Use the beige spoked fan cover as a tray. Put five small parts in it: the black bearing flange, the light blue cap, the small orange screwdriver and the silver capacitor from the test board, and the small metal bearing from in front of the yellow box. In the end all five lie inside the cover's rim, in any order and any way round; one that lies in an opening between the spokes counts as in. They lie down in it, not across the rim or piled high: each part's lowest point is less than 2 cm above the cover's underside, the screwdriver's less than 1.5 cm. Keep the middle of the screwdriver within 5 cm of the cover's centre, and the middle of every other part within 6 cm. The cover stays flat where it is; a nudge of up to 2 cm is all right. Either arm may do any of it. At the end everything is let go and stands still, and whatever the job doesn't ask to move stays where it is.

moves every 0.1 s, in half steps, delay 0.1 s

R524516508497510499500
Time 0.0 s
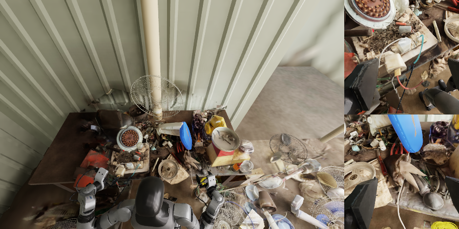C548 R554735333467527590594507533080e543738258 L414716323534560572591500458080e402712259

R548532520493520500500
R581552531484540501460
R603564537478556502460
R619574539472568504473
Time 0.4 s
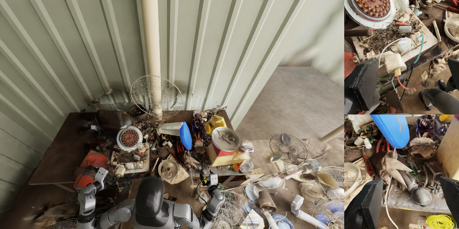C548 R566742338485534593599509512048e544739263 L414716323534560572591500458080e402712259

R625578537471572506492
R624584535472574504500
R624586535474576500500
R608584533478572495500
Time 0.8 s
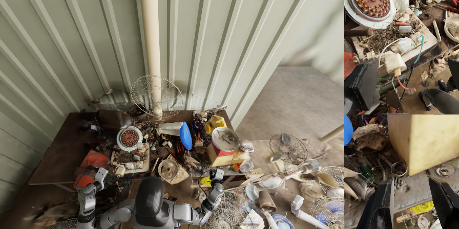C548 R590757346529549582592510461040e544740278 L414716323534560572591500458080e402712259

R595580530480566494500
R570570525483548492500
R554556522487536491500
R530534514493518493500
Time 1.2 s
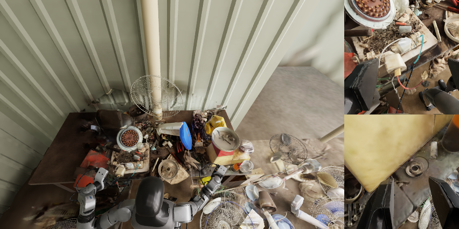C548 R601770349552556565577503436040e542739289 L414716323534560572591500458080e402712259

R512510511498506494500
R505490508501500494500
R503482512503498493500
R500486512
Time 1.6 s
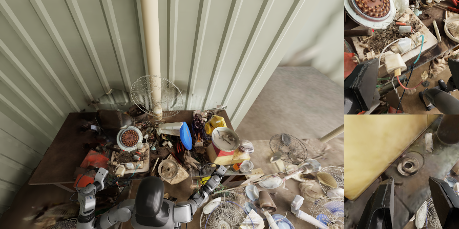C548 R603772349554556563575502434040e542738291 L414716323534560572591500458080e402712259

R500484512
R499488510
R498490508
R499492506
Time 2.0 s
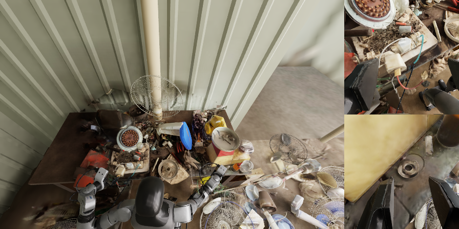C548 R603771350554554564576501435040e542738292 L414716323534560572591500458080e402712259

R500494504
hold
hold
hold
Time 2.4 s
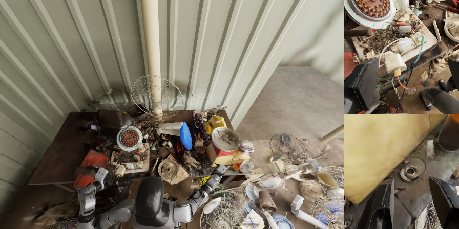C548 R603770351554554564576500435040e543736292 L414716323534560572591500458080e402712259

hold
R508508505498496501500
R515512509498490501500
R517516513500486500500
R506528513499486503500
R499528510499490503500
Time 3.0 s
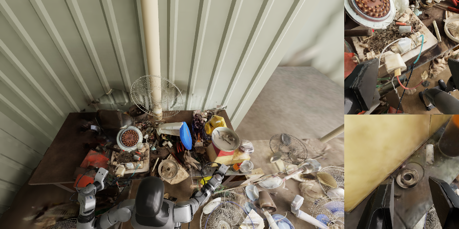C548 R606772353550554568580500440040e546733294 L414716323534560572591500458080e402712259

R502522506
R497522502
R496518498
R496510498500500500460
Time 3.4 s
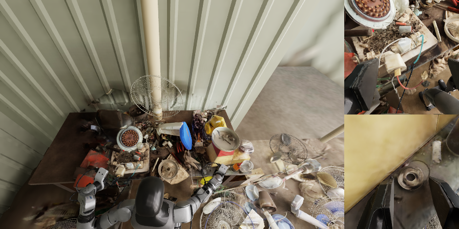C548 R606775353549554569581500442040e548730296 L414716323534560572591500458080e402712259

R496508498498500501460
R496508498499500503470
R496508498499500503470
R496506498499500503470
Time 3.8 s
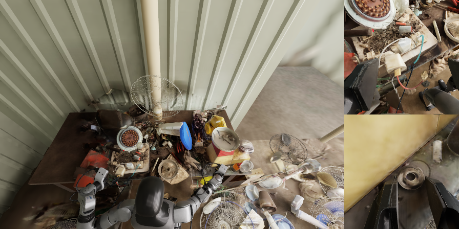C548 R606775353549553569581500442032e548730296 L414716323534560572591500458080e402712259

R496508498
R496508498
R496506498
R496506498
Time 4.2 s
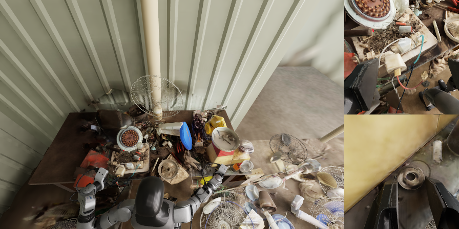C548 R606775353549553569581500442032e548730296 L414716323534560572591500458080e402712259

R497506499
R497506499
R496506498
R498504497
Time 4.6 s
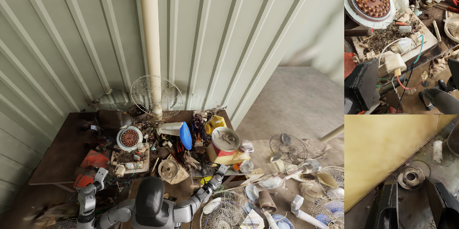C548 R606775354549553569581500442032e548730296 L414716323534560572591500458080e402712259

R498506497
R499504498
R499504498
R499504498
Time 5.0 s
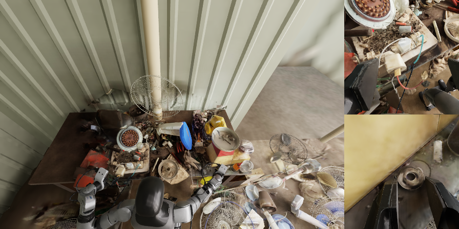C548 R606775353549553569581500442032e548730296 L414716323534560572591500458080e402712259

R499504498
R492488495500496500490
R487474491499492498490
R463446486505474497490
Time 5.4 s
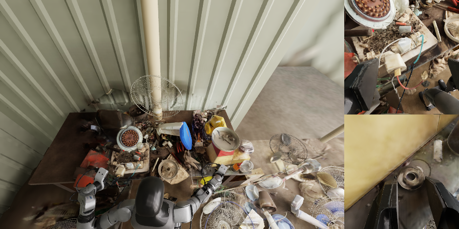C548 R604775351546555569583500445032e546734290 L414716323534560572591500458080e402712259

R435432484510458496490
R403414488519440493490
R382404496525428491490
R364414505527424495490
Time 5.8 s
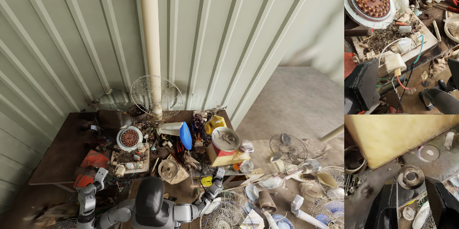C548 R587767345520552583597502476031e544740277 L414716323534560572591500458080e402712259

R356424508527424497490
R352436513523426499490
R352444513522428501490
R353454517517432501490
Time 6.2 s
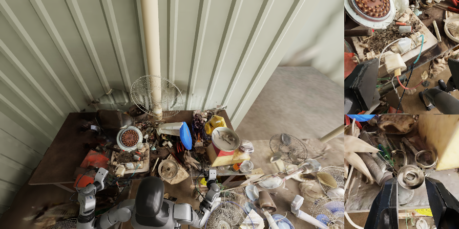C548 R565760347485544589599506514031e542742270 L414716323534560572591500458080e402712259

R353462517513434501490
R351472518508436502490
R353476517504438500490
R354484519502440496490
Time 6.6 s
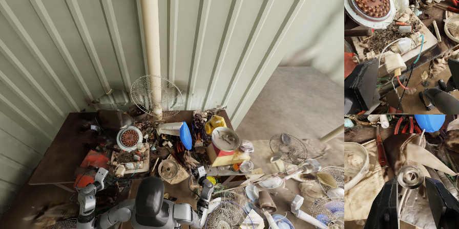C548 R535756351448540575584508554031e542742273 L414716323534560572591500458080e402712259

R354494516498442494490
R359506516497444488490
R359514513495444484490
R367528510493448478490
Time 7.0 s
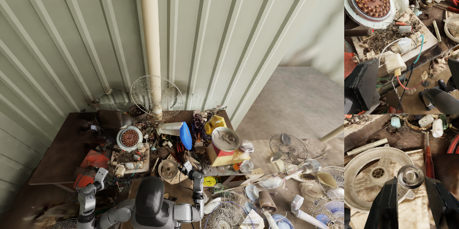C548 R512757354429544554563506577031e541741281 L414716323534560572591500458080e402712259

R374540506492450476490
R395550502494458475490
R416556498495466477490
R449548501502480485490
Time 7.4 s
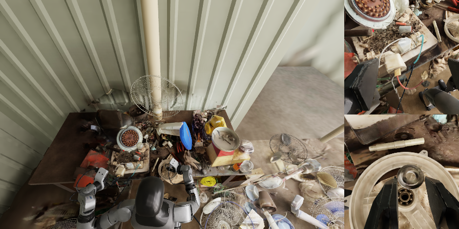C548 R492766353424558530541506591031e537740292 L414716323534560572591500458080e402712259

R471538506505488492490
R489516509508494497490
R495496510507498500490
R498492508504500500514
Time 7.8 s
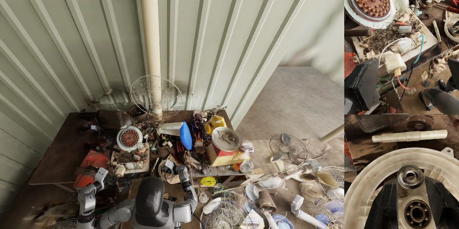C548 R488772353425560526536504593032e534741294 L414716323534560572591500458080e402712259

R498490508504500500508
R500490507506500501505
R499488510506500501500
R498488508
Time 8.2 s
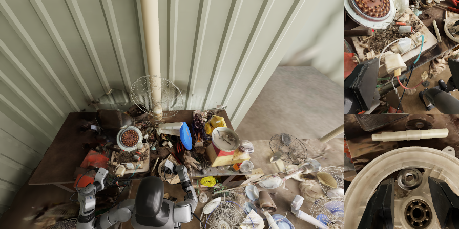C548 R488772353425561526536504593039e534741294 L414716323534560572591500458080e402712259

R500490507
R499492506
R498492504
R498496501
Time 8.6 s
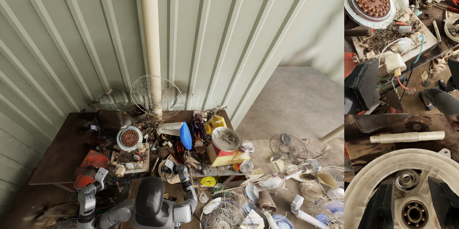C548 R488771354425560527536503593039e534741295 L414716323534560572591500458080e402712259

hold
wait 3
R511482495506504506500 L513514520504500495500
R522464493510506512500 L527528542509500492500
R560452483514522529500 L548552569512500481500
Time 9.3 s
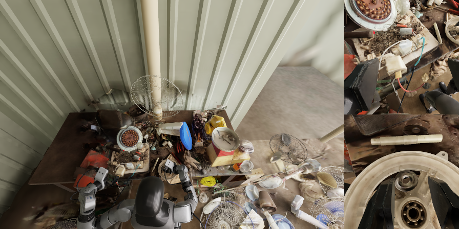C548 R490769353424558531538500593039e536741290 L416716327535556576591500458080e403716262

R589446477514534545500 L559568583511498476500e513572546
R621444466507554545500 L574578595506494475460e518564548
R636438464501566539500 L585574600503492479460
R640436452496576519500 L593564602501486483465
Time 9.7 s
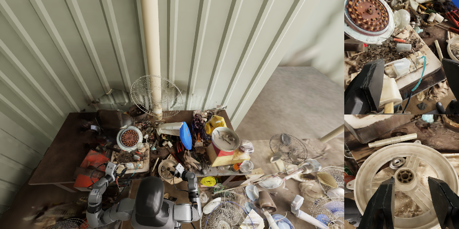C548 R509762347426539554562510578039e539743275 L426727343537544582592490463048e406729273

R640436445490580504500 L593570600494480487483
R623436439487574487500 L597572595489474493494
R613438439484568479500 L597574590486470500500
R591450442484552479500 L598576585482464505500
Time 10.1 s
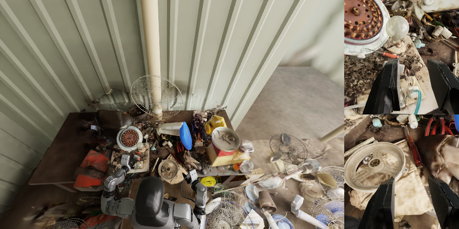C548 R533750338459544580591509541039e541741261 L441739362526545586596482480032e416738289

R576462448484540482500 L594576585481456512500
R546484464486524490500 L587580582480448517500
R522500479491512496500 L580578582482444523500
R507510489493504500500e511486484 L561574575485444526500
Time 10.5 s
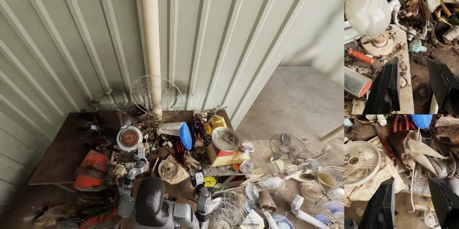C548 R542744332477551583597503525039e543739259 L458754376499558582598485511032e436743305

R505510492494502502500e513484483 L548564572491448527500
R501510494 L527552561497462521500
R502510496 L511538559502474518500
R504508495 L500516538505488511500
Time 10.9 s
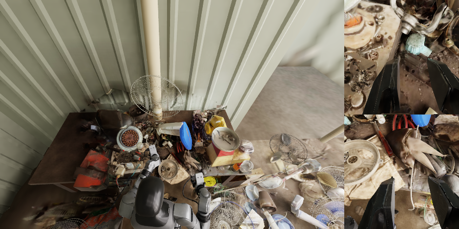C548 R542744332478552583597503524039e544738258 L463768387470563572592500538032e452739313

R502506496e507490489 L505492523509496506500
R501504497 L511474514510502501500
L512468516510504501500
L517466515510506501500
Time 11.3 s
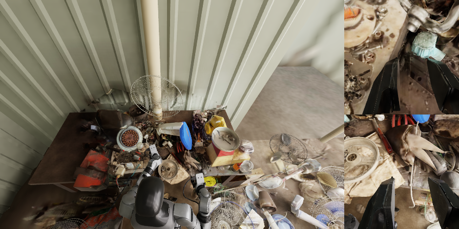C548 R542745331478553582597504524039e545737257 L462771387467563570591502541032e455736315

L520466516512506500500
L516472514510504501500
L511480510507502500500
L505488504
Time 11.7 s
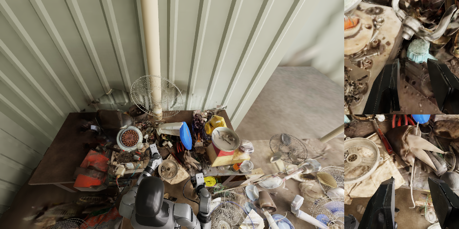C548 R542745331478553582597504524039e545737257 L464767389467560573592501540032e455735316

hold
hold
hold
hold
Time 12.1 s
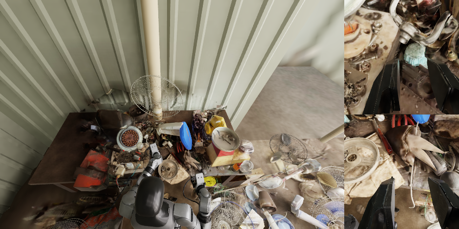C548 R542745331478553582597504524039e545737257 L464767390468560574592500540032e456734316

L499510510501500494500
L499520522503500489500
L495524527505500490500
L489524524505498492500
L487518517
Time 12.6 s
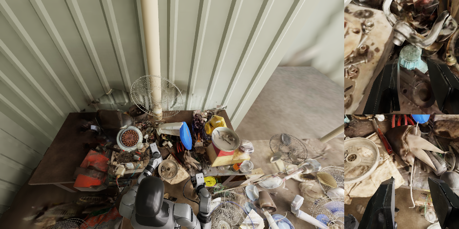C548 R542745331478553582597504524039e545737257 L464770394472559575592494539032e457731318

L490514514
L493510507
L494508502
L496504500500500500469
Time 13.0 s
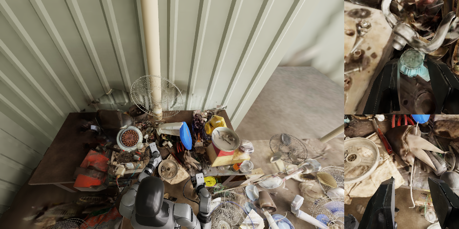C548 R542745331478553582597504524039e545737257 L463772395472560575592494540032e458728320

L498498501500500500469
L498498501500500500475
L497498502500500500475
L496500500500498500475
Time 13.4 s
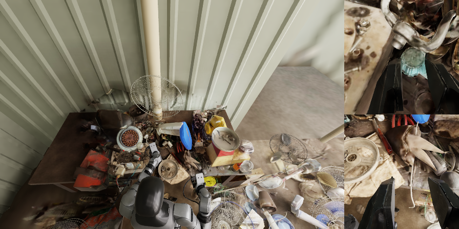C548 R542745331478553582597504524039e545737257 L464772395472560575592494539026e458728320

L496500500
hold
hold
hold
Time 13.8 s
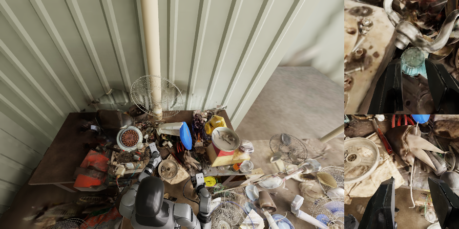C548 R542745331478553582597504524039e545737257 L463772395471560575592494540026e458727321

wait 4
L501494497481502493490
L501486494462504484490
L508484486462504481490
L507494474470502486490
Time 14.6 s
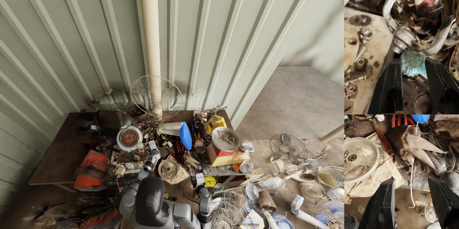C548 R542745331478553582597504524039e545737257 L463768395476571567592494539026e457726322

L519490462486510490490
L525474461497516492490
L549462446510534494490
L572448438517550494490
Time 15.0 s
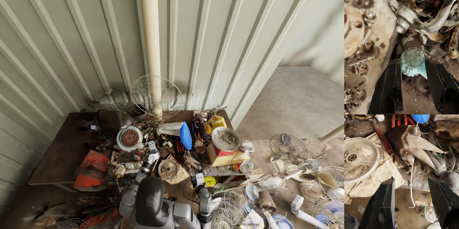C548 R542745331478553582597504524039e545737257 L467766386487574566595492529026e453734317

L595452426522564498490
L611458418523570499490
L618478414523570502490
L621492410520570502490
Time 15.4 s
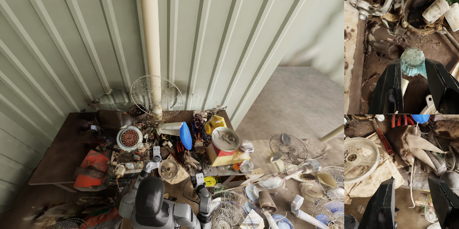C548 R542745331478553582597504524039e545737257 L482760375510566575599492494026e450742310

L615508413515566502490
L607522414513560501490
L586536427506546501490
L571542436502538499490
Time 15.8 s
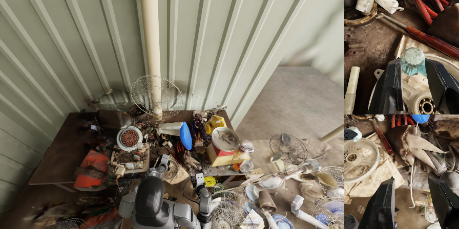C548 R542745331478553582597504524039e545737257 L502763360539559571589495455026e449745305

L546544457499524498490
L527546469496514498490
L509532485494504499490
L502518492
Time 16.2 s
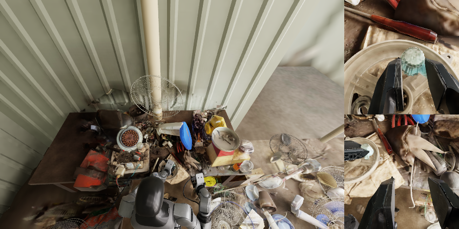C548 R542745331478553582597504524039e545737257 L507768356545559567585495447026e448746304

L498510494494500499514
L498508494496500498507
L498506494496500498505
L500506496
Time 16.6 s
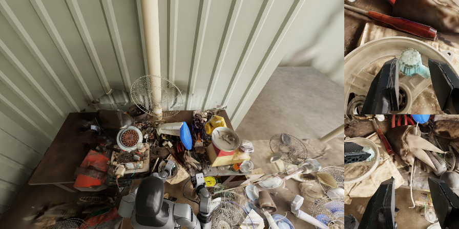C548 R542745331478553582597504524039e545737257 L507769356545560566585495447034e448746303

L500504496
hold
hold
hold
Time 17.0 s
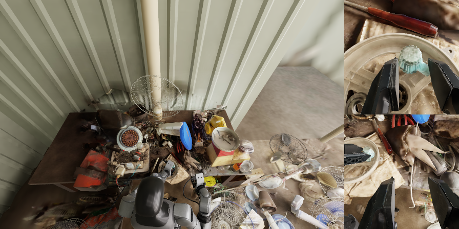C548 R542745331478553582597504524039e545737257 L507770355545560566585494448034e448746303

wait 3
L498488501498504501500
L497476502497510502500
L492468503492524505500
L486468504485534507500
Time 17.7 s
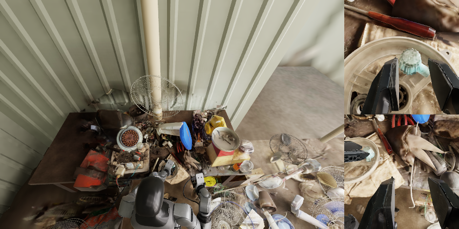C548 R542745331478553582597504524039e545737257 L506765356549562561580494441034e446742308

L472472504477548517528
L462474503473560524528
L443482507470566538516
L436490507469568545500
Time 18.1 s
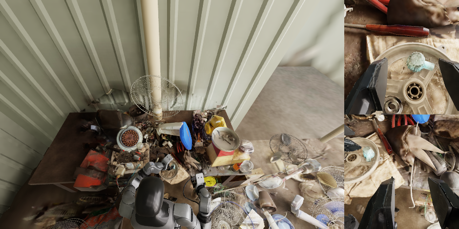C548 R542745331478553582597504524039e545737257 L500758358556577531553495415060e442727320

L422500511476564555500
L411508520483560560500
L403516526490556563500
L395514536498554565500
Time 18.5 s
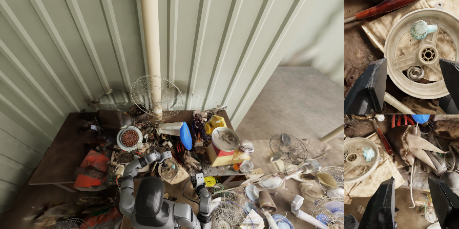C548 R542745331478553582597504524039e545737257 L488759359533594503515497401060e443709328

L397514539506554565500
L401512541509554563500
L412514541512548556500
L421514540515542550500
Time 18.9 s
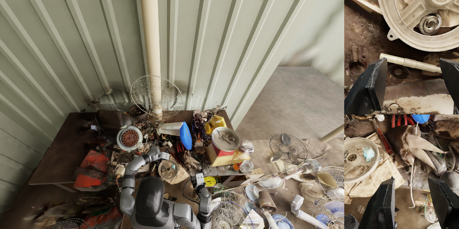C548 R542745331478553582597504524039e545737257 L476763362502600498484498401060e447705328

L440516536515532538500
L452522533514526529500
L469512526511512517500
L479498523510502508500
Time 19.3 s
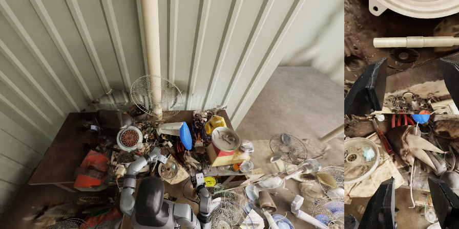C548 R542745331478553582597504524039e545737257 L469769364483599503464496407060e448706328

L486488523508494502500
L489488521507494500500
L488486522507494500500
L490488518507494500500
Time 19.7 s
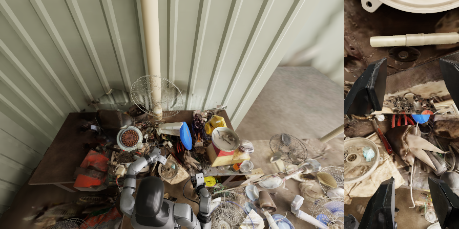C548 R542745331478553582597504524039e545737257 L468768364482598504464497407060e449707328

L492488514506494501500
L494490513504496500500
L496492509
L502496503
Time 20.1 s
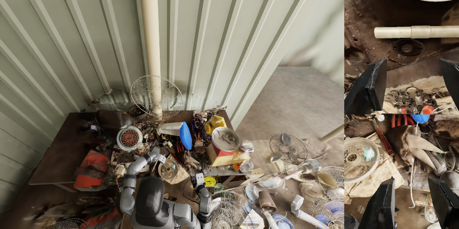C548 R542745331478553582597504524039e545737257 L467768366482598505466499406060e448706328

hold
hold
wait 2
L501512502500506500500
L502526506500514500500
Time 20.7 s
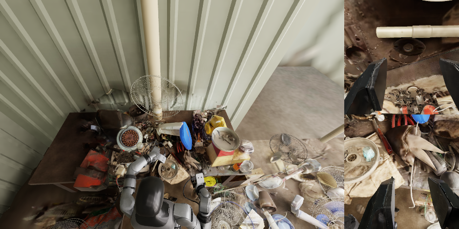C548 R542745331478553582597504524039e545737257 L467768367483598506465500406060e449707328

L500534504500518500500
L498536501500516500500
L497530499499510503500
L496526498
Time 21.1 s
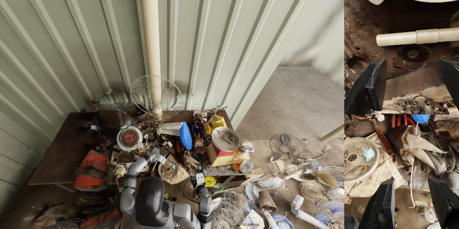C548 R542745331478553582597504524039e545737257 L467772367483598508458500409060e449710328

L497524495
L495524492
L496518490498502501460
L497512492498502501460
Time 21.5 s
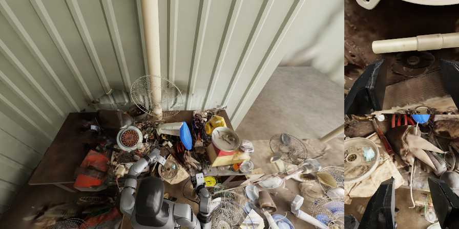C548 R542745331478553582597504524039e545737257 L467775367483598509457501410048e450711328

L497510492498502501460
L497508492498500501460
L497508492498500501460
L497510492
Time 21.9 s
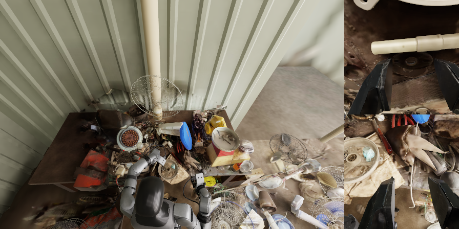C548 R542745331478553582597504524039e545737257 L467775367483598509457501410048e449711328

L498508494
L498508494
L497508495
L498508494
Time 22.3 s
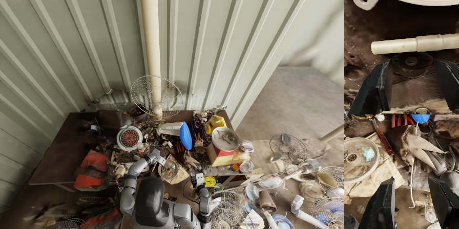C548 R542745331478553582597504524039e545737257 L467775367483598509457501410048e449711328

L498508494
L497508495
L498508494
L502494492496502500490
L506480491496504500490
L523464483493510500490
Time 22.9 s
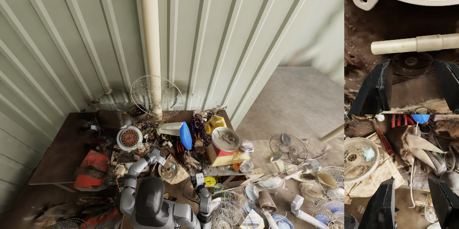C548 R542745331478553582597504524039e545737257 L468774366483598507455499411048e450709328

L539448483493516500490
L569440466489528497490
L593440449485538495490
L613456429487550491490
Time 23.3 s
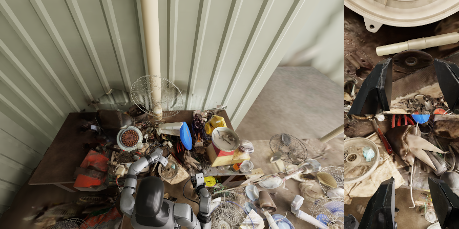C548 R542745331478553582597504524039e545737257 L479765359483599504439493421048e453706328

L621470419488554489490
L619490423496552486490
L616504429501552483490
L588520452504540483490
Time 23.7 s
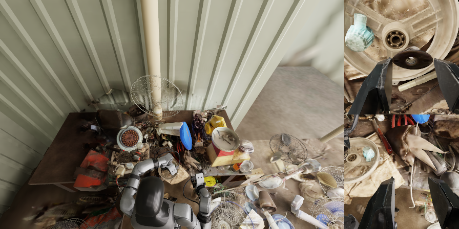C548 R542745331478553582597504524039e545737257 L498765345491600504418495444048e460705326

L565532471505528485490
L537540488505516490490
L522540498505508492490
L510522505
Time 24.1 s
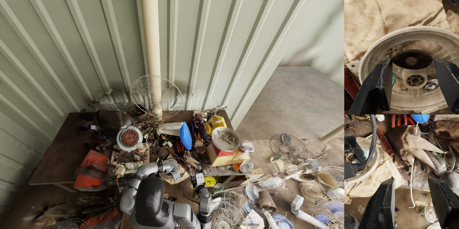C548 R542745331478553582597504524039e545737257 L504772342496600506412500452048e464709325

L508506505
L507496503502502499514
L507496500501502497507
L504496500501502497505
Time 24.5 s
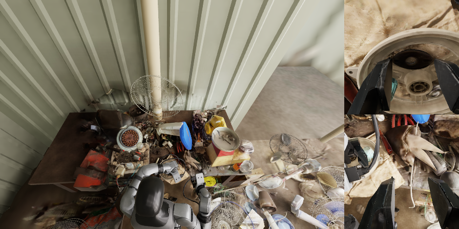C548 R542745331478553582597504524039e545737257 L505773343497600506412500453055e464710324

L504496500
L504496500
L504496500
L504498500
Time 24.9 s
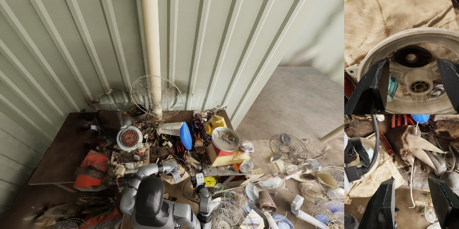C548 R542745331478553582597504524039e545737257 L505773343498600507412501453055e464710325

hold
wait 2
L494482502498498501500
L485464502
L456452509489492502500
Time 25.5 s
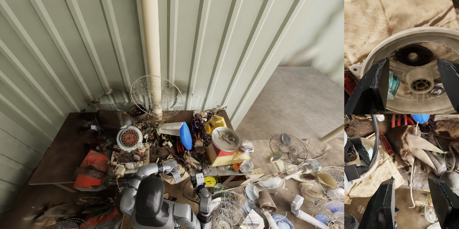C548 R542745331478553582597504524039e545737257 L504770344498600508412502453055e461708325

L431448515483486503500
L403450523478480499483
L386450529479476497483
L377456533482472495491
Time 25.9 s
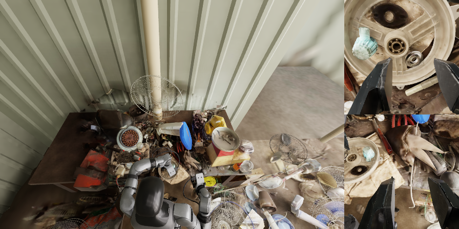C548 R542745331478553582597504524039e545737257 L483760352497600498421496439039e446703327

L378458532487470494500
L378462535493468493500
L375464541497464492500
L377470545505462492500
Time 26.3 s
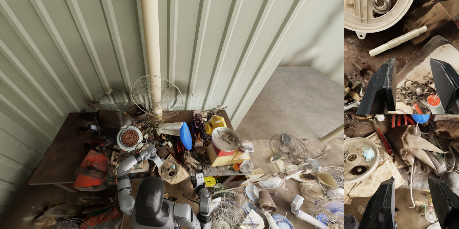C548 R542745331478553582597504524039e545737257 L460753359501600495436497423039e431700325

L376474547510458494500
L388490544514462496500
L401500541516466499500
L428518531514476500500
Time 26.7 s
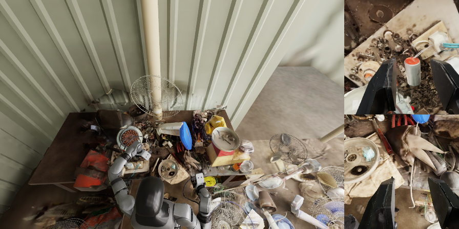C548 R542745331478553582597504524039e545737257 L440752366502600503455504411039e422700321

L444526524513482501500
L471522511507490500500
L485508507503494501500
L492500503e503492501
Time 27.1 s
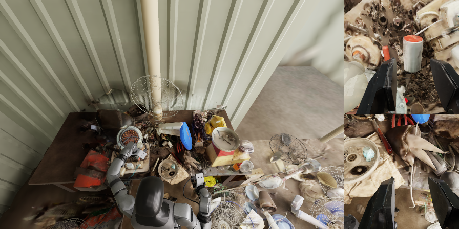C548 R542745331478553582597504524039e545737257 L436755369501600508460507409039e421701320

L494500502
L496502498
L498502497
hold
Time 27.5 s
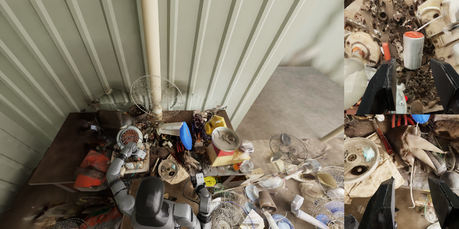C548 R542745331478553582597504524039e545737257 L435755369501600508460507409039e421700320

hold
hold
hold
hold
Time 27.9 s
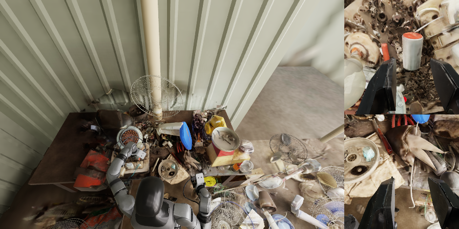C548 R542745331478553582597504524039e545737257 L435755368501600507460507408039e421700320

hold
hold
L499514503
L499528503
L498536504
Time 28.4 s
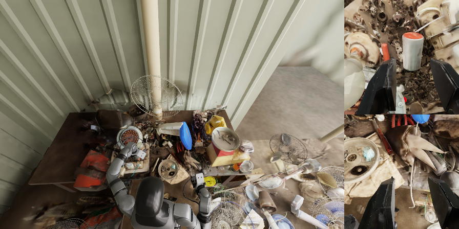C548 R542745331478553582597504524039e545737257 L435756369501600508461508408039e421701321

L498536501
L498530501
L497524499
L497516499
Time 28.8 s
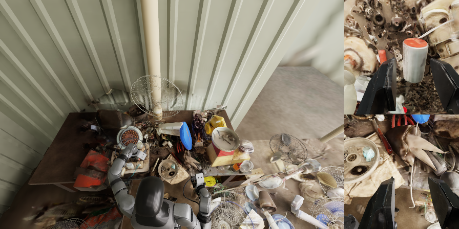C548 R542745331478553582597504524039e545737257 L436761369502600508461508408039e422703321

L497510499
L497506499498500501462
L496506498498500501462
L498506497498500501475
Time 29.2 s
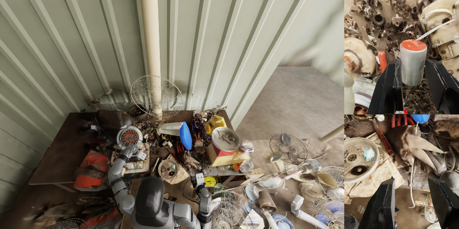C548 R542745331478553582597504524039e545737257 L435762369502600508461508408027e422704321

L498506497498502501475
L498506497498502501475
L498504497
L498504497
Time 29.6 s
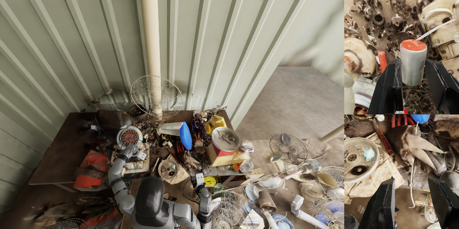C548 R542745331478553582597504524039e545737257 L435762369502600508461508408027e422704321

L499504498
L499504498
L499504498
L499504498
L499504498
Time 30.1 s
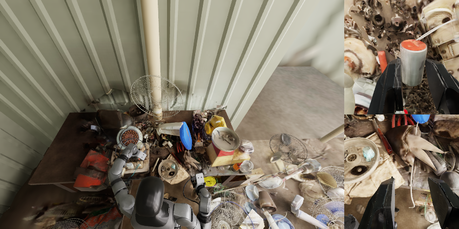C548 R542745331478553582597504524039e545737257 L435762369502600508461508408027e422703321

L499504498
L501478497498498501490
L505452497
L527434497493494497490
L544426503491490494490
L579450498487490487490
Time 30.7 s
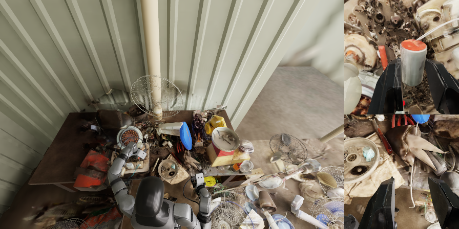C548 R542745331478553582597504524039e545737257 L438754368501600503463503407027e424701322

L603470494486488485490
L625496488489492483490
L635506486494494480490
L639516484500496481490
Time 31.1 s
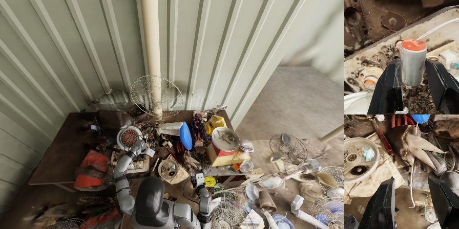C548 R542745331478553582597504524039e545737257 L461755365510599495466498406027e434702326

L641520480503498482490
L637526477505492482490
L633528478508488483490
L613530481508482486490
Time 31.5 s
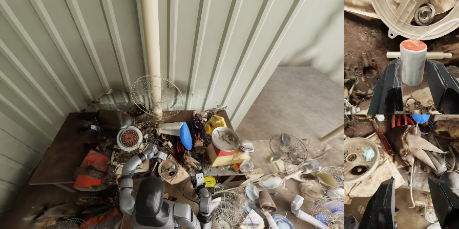C548 R542745331478553582597504524039e545737257 L483761361518598497468503405027e444706328

L594532488508478490490
L557532500507478493490
L531532509507482496490e531532492
L512516511505490497490
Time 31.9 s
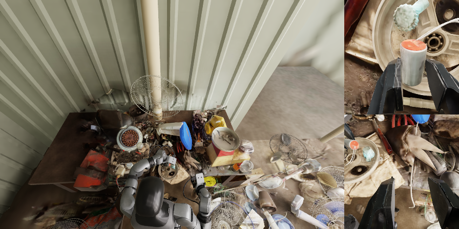C548 R542745331478553582597504524039e545737257 L495769358523597500479505402027e452711327

L507498512506496498490
L504490510504500500514
L504490507503500501505
L503490505
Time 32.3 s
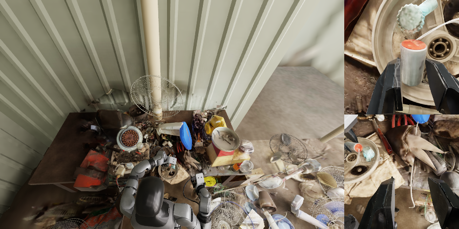C548 R542745331478553582597504524039e545737257 L496770358523597501481506402034e453713327

L505490504
L503490505
L503492505
L501496502
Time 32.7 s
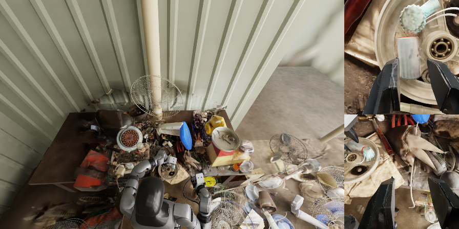C548 R542745331478553582597504524039e545737257 L496769359523597502481507402032e454713327

hold
hold
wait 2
L495486503496496493500
L490470504491490489500
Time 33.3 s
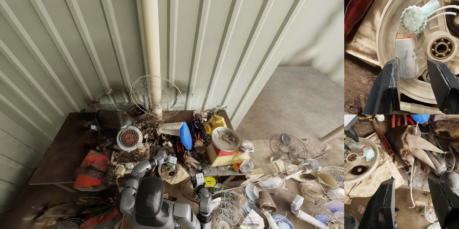C548 R542745331478553582597504524039e545737257 L496768359523597502481507402032e452712327

L484464508482476476500
L479466511474464467500
L470470516470448455500
L467474519469438451500
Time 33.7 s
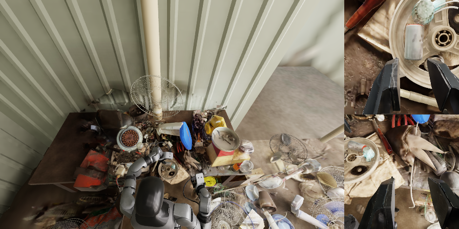C548 R542745331478553582597504524039e545737257 L489762364542591499507495400032e443713327

L463474523476428447483
L466474524480424446483
L469474522489424448491
L469470522494420449500
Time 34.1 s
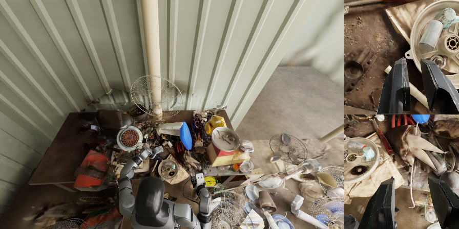C548 R542745331478553582597504524039e545737257 L481761368561578513545480413015e432719323

L466468521500416455500
L462468522503414460500e477590437
L458460524509414469500e505594437
L447464524510410475500
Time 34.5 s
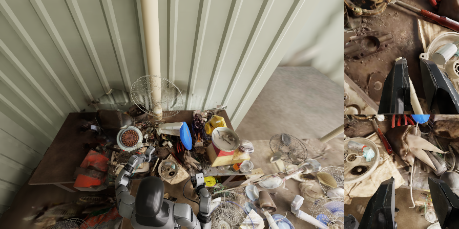C548 R542745331478553582597504524039e545737257 L474760371560565546577466446015e427732313

L439468520510410482500
L431476515506410487500
L432478512504412491500
L432484505500412493500
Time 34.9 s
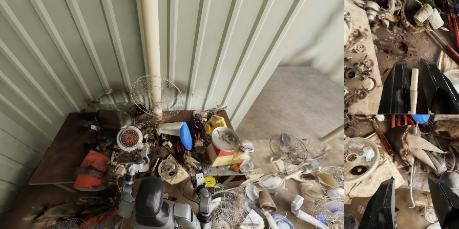C548 R542745331478553582597504524039e545737257 L463756374530558575592461493015e435744304

L433490499495414496500
L430494497493416500500
L429502495490418499500
L430500494492420498500
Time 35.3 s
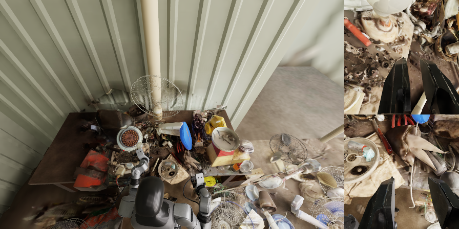C548 R542745331478553582597504524039e545737257 L450754375486562577578459547015e446747302

Re500500500 L456500494494450499500e533496503
L462504496494458499500
Re500500500 L482504497497478499500e509498504
L476506499496468498500
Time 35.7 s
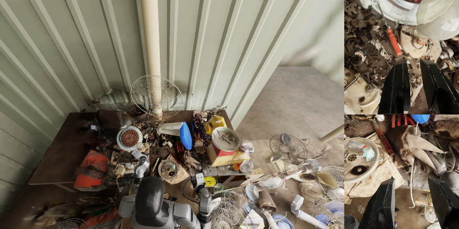C548 R542745331478553582597504524039e545737257 L442755375468565569562460568015e451746303

L472508504496470498500
L468512509496468498500
L484512505500484500500
L498506501
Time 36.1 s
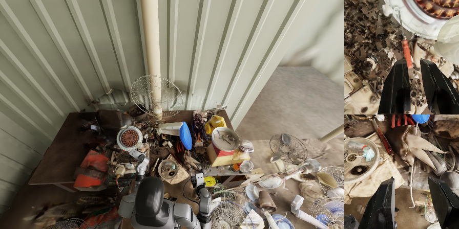C548 R542745331478553582597504524039e545737257 L436757376458568560548460578015e452745305

L510498501
L513498499
L513498499
L513500499
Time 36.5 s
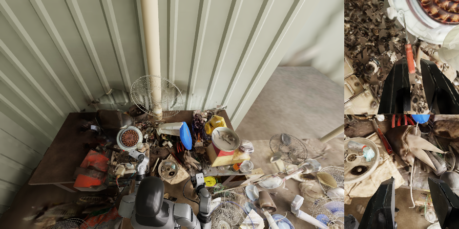C548 R542745331478553582597504524039e545737257 L437758376458567561548460578015e452745305

L512496500
L507496500
L503498501
hold
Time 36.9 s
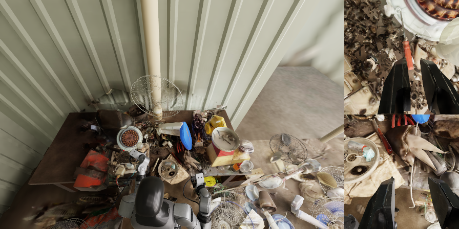C548 R542745331478553582597504524039e545737257 L438757376458566562550460577015e452745305

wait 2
L490508506499498491500
L480516510497496483500
L477520512497494473500
L483516511498494471500
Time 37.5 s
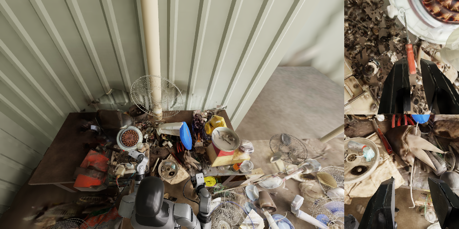C548 R542745331478553582597504524039e545737257 L434759377462571560543457579015e451744306

L491516513499494472500
L493516516499496477500
L493518519502498485500
L490518518502498492500e502492511
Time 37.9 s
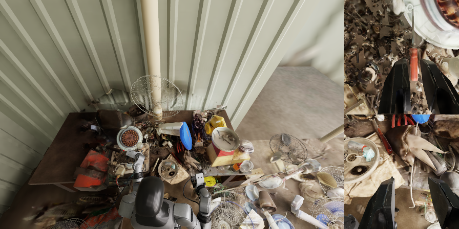C548 R542745331478553582597504524039e545737257 L433763379470575559536452580015e451743308

L494512513e505492508
L495504508
L498500504500500500485
L499498503499502498485
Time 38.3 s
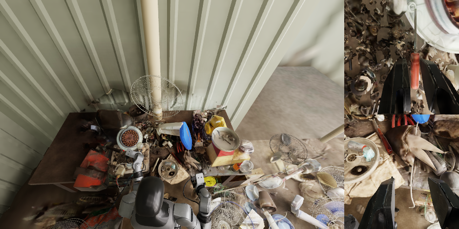C548 R542745331478553582597504524039e545737257 L433764380471575560535450579009e451743309

L500500500497500499493
L500500500499500498493
L498500501500500500493
hold
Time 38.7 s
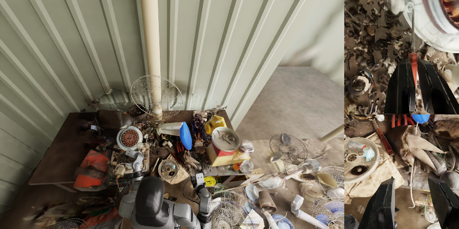C548 R542745331478553582597504524039e545737257 L433764380471575559535451580009e451743309

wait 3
L504484491500504504493
L508468483500508507493
L508454479503520517493
L514448482505532523493
L514450484508544531493
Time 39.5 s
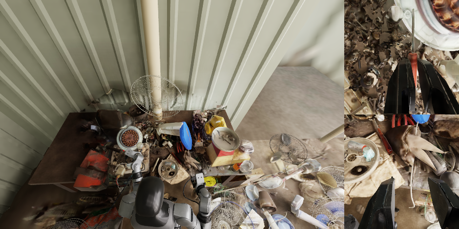C548 R542745331478553582597504524039e545737257 L432758377469573561546455576009e449744307

L514452484511552533493
L522462486513558532493
L530464488514562529493e468510483
L536470487514566526493e463506483
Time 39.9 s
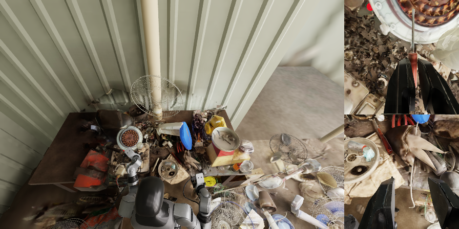C548 R542745331478553582597504524039e545737257 L434751375477563574576464554009e442746304

L537476484515568524493
L540482482516568521493
L552484481513572518493
L563488479511576514493
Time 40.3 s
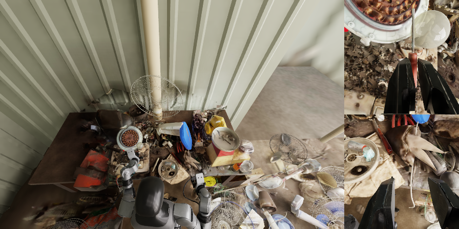C548 R542745331478553582597504524039e545737257 L439747372501554584595474516009e432745301

L565494476507576512493
L572500471502578511493
L573504470500578512493e432454498
L574510467494576513493e443446510
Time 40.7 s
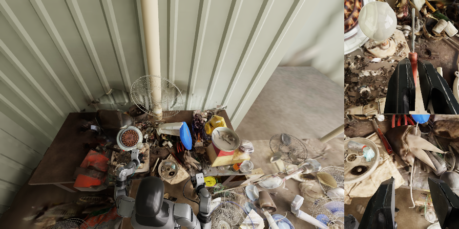C548 R542745331478553582597504524039e545737257 L451746368537554576593483467009e421739301

L580512469494576513493
L582514469491574515493
L579522467487574520493
L572528464485570526493
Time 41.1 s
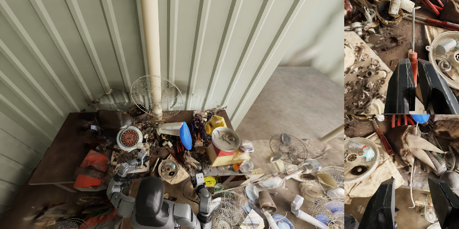C548 R542745331478553582597504524039e545737257 L466748362561563548568489428009e416729307

L566534466486568530493
L560540464486568535493
L558538468489566535493
L552540467492566536493
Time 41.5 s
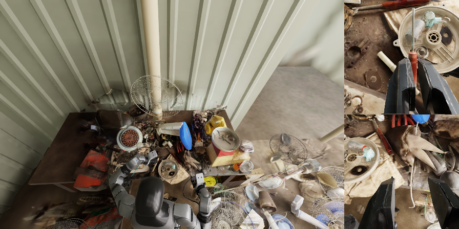C548 R542745331478553582597504524039e545737257 L480755354560580511527493404009e423719318

L547540470496564538493
L541540474501564539493
L539538475505566537493
L528540477508564535493
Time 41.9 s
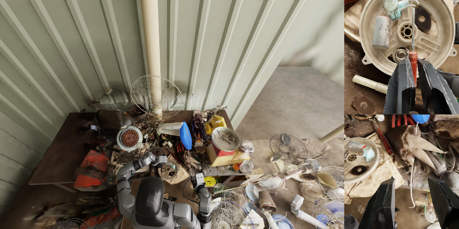C548 R542745331478553582597504524039e545737257 L488762348541591490491493401009e434714325

L523538481511562533493
L518534484512556526493
L512530490513548520493
L510524496511534510493
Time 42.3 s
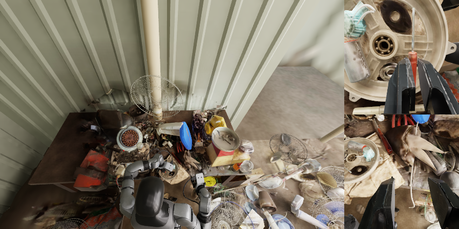C548 R542745331478553582597504524039e545737257 L490771342516597484455493411009e444713327

L508520502509524506493
L510506505504512500493
L509500504
L511494503501500494514
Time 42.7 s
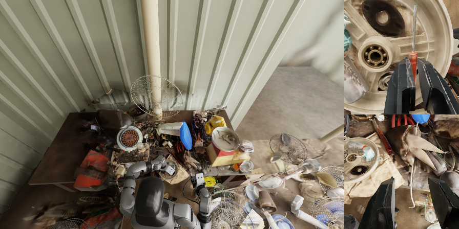C548 R542745331478553582597504524039e545737257 L490773342512598485447494415010e446714327

L509494504502498496507
L509494504
L512492504
L512492504
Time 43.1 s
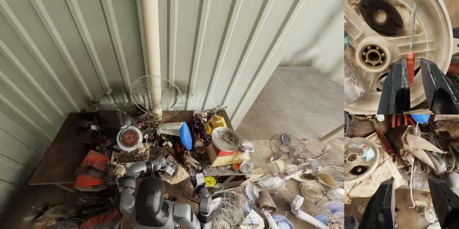C548 R542745331478553582597504524039e545737257 L491773342512598485447494415016e446714327

L508494505
L504496502
hold
hold
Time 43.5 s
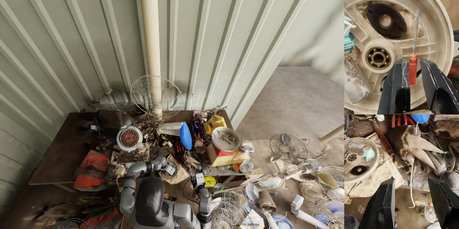C548 R542745331478553582597504524039e545737257 L492772343514598486448495415016e446713327

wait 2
L500476500503500498500
L500450500507500496500
L503424498515502490540
L508410497521502484540
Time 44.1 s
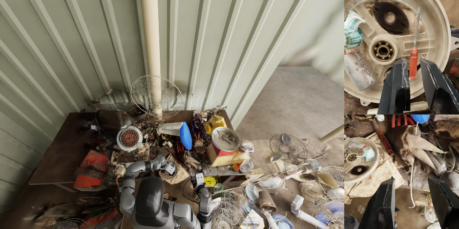C548 R542745331478553582597504524039e545737257 L491764344516598493448503414038e443709328

L507418493518502487540
L507426493514502489532
L506456494507502493520
L501478497502500496508
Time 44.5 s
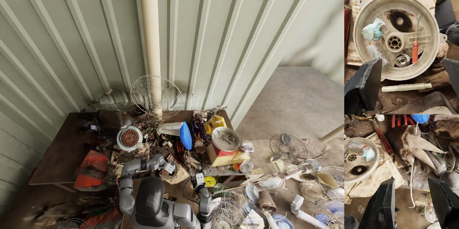C548 R542745331478553582597504524039e545737257 L491753344522598501448512415079e440705328

L502492496
L502494499
L500496500
L500496500
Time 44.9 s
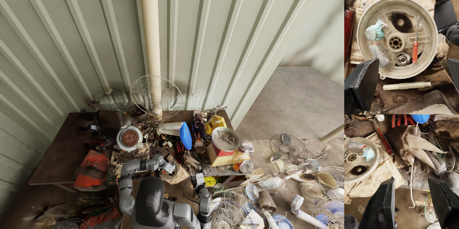C548 R542745331478553582597504524039e545737257 L492753343522597501448512415079e439704328

L502496499
hold
hold
hold
hold
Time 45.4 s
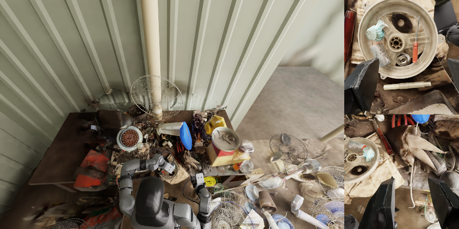C548 R542745331478553582597504524039e545737257 L492752343522597501448512415079e439704328

hold
hold
hold
hold
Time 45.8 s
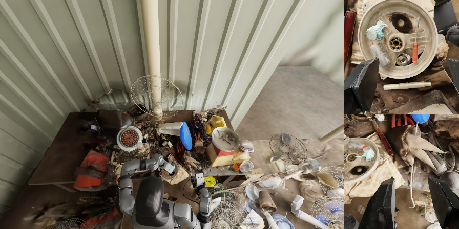C548 R542745331478553582597504524039e545737257 L492752343523597501448512415079e439704328

hold
hold
hold
hold
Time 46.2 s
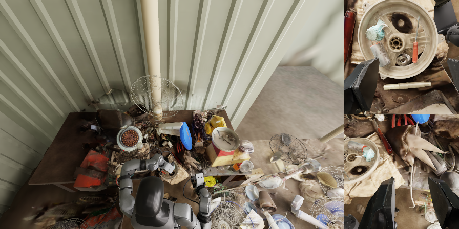C548 R542745331478553582597504524039e545737257 L492752343522597501448512415079e439704328

hold
hold
hold
hold
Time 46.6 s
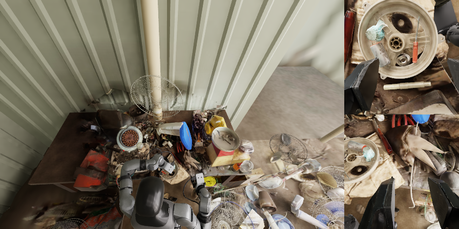C548 R542745331478553582597504524039e545737257 L492752343522597501448512415079e439704328

done
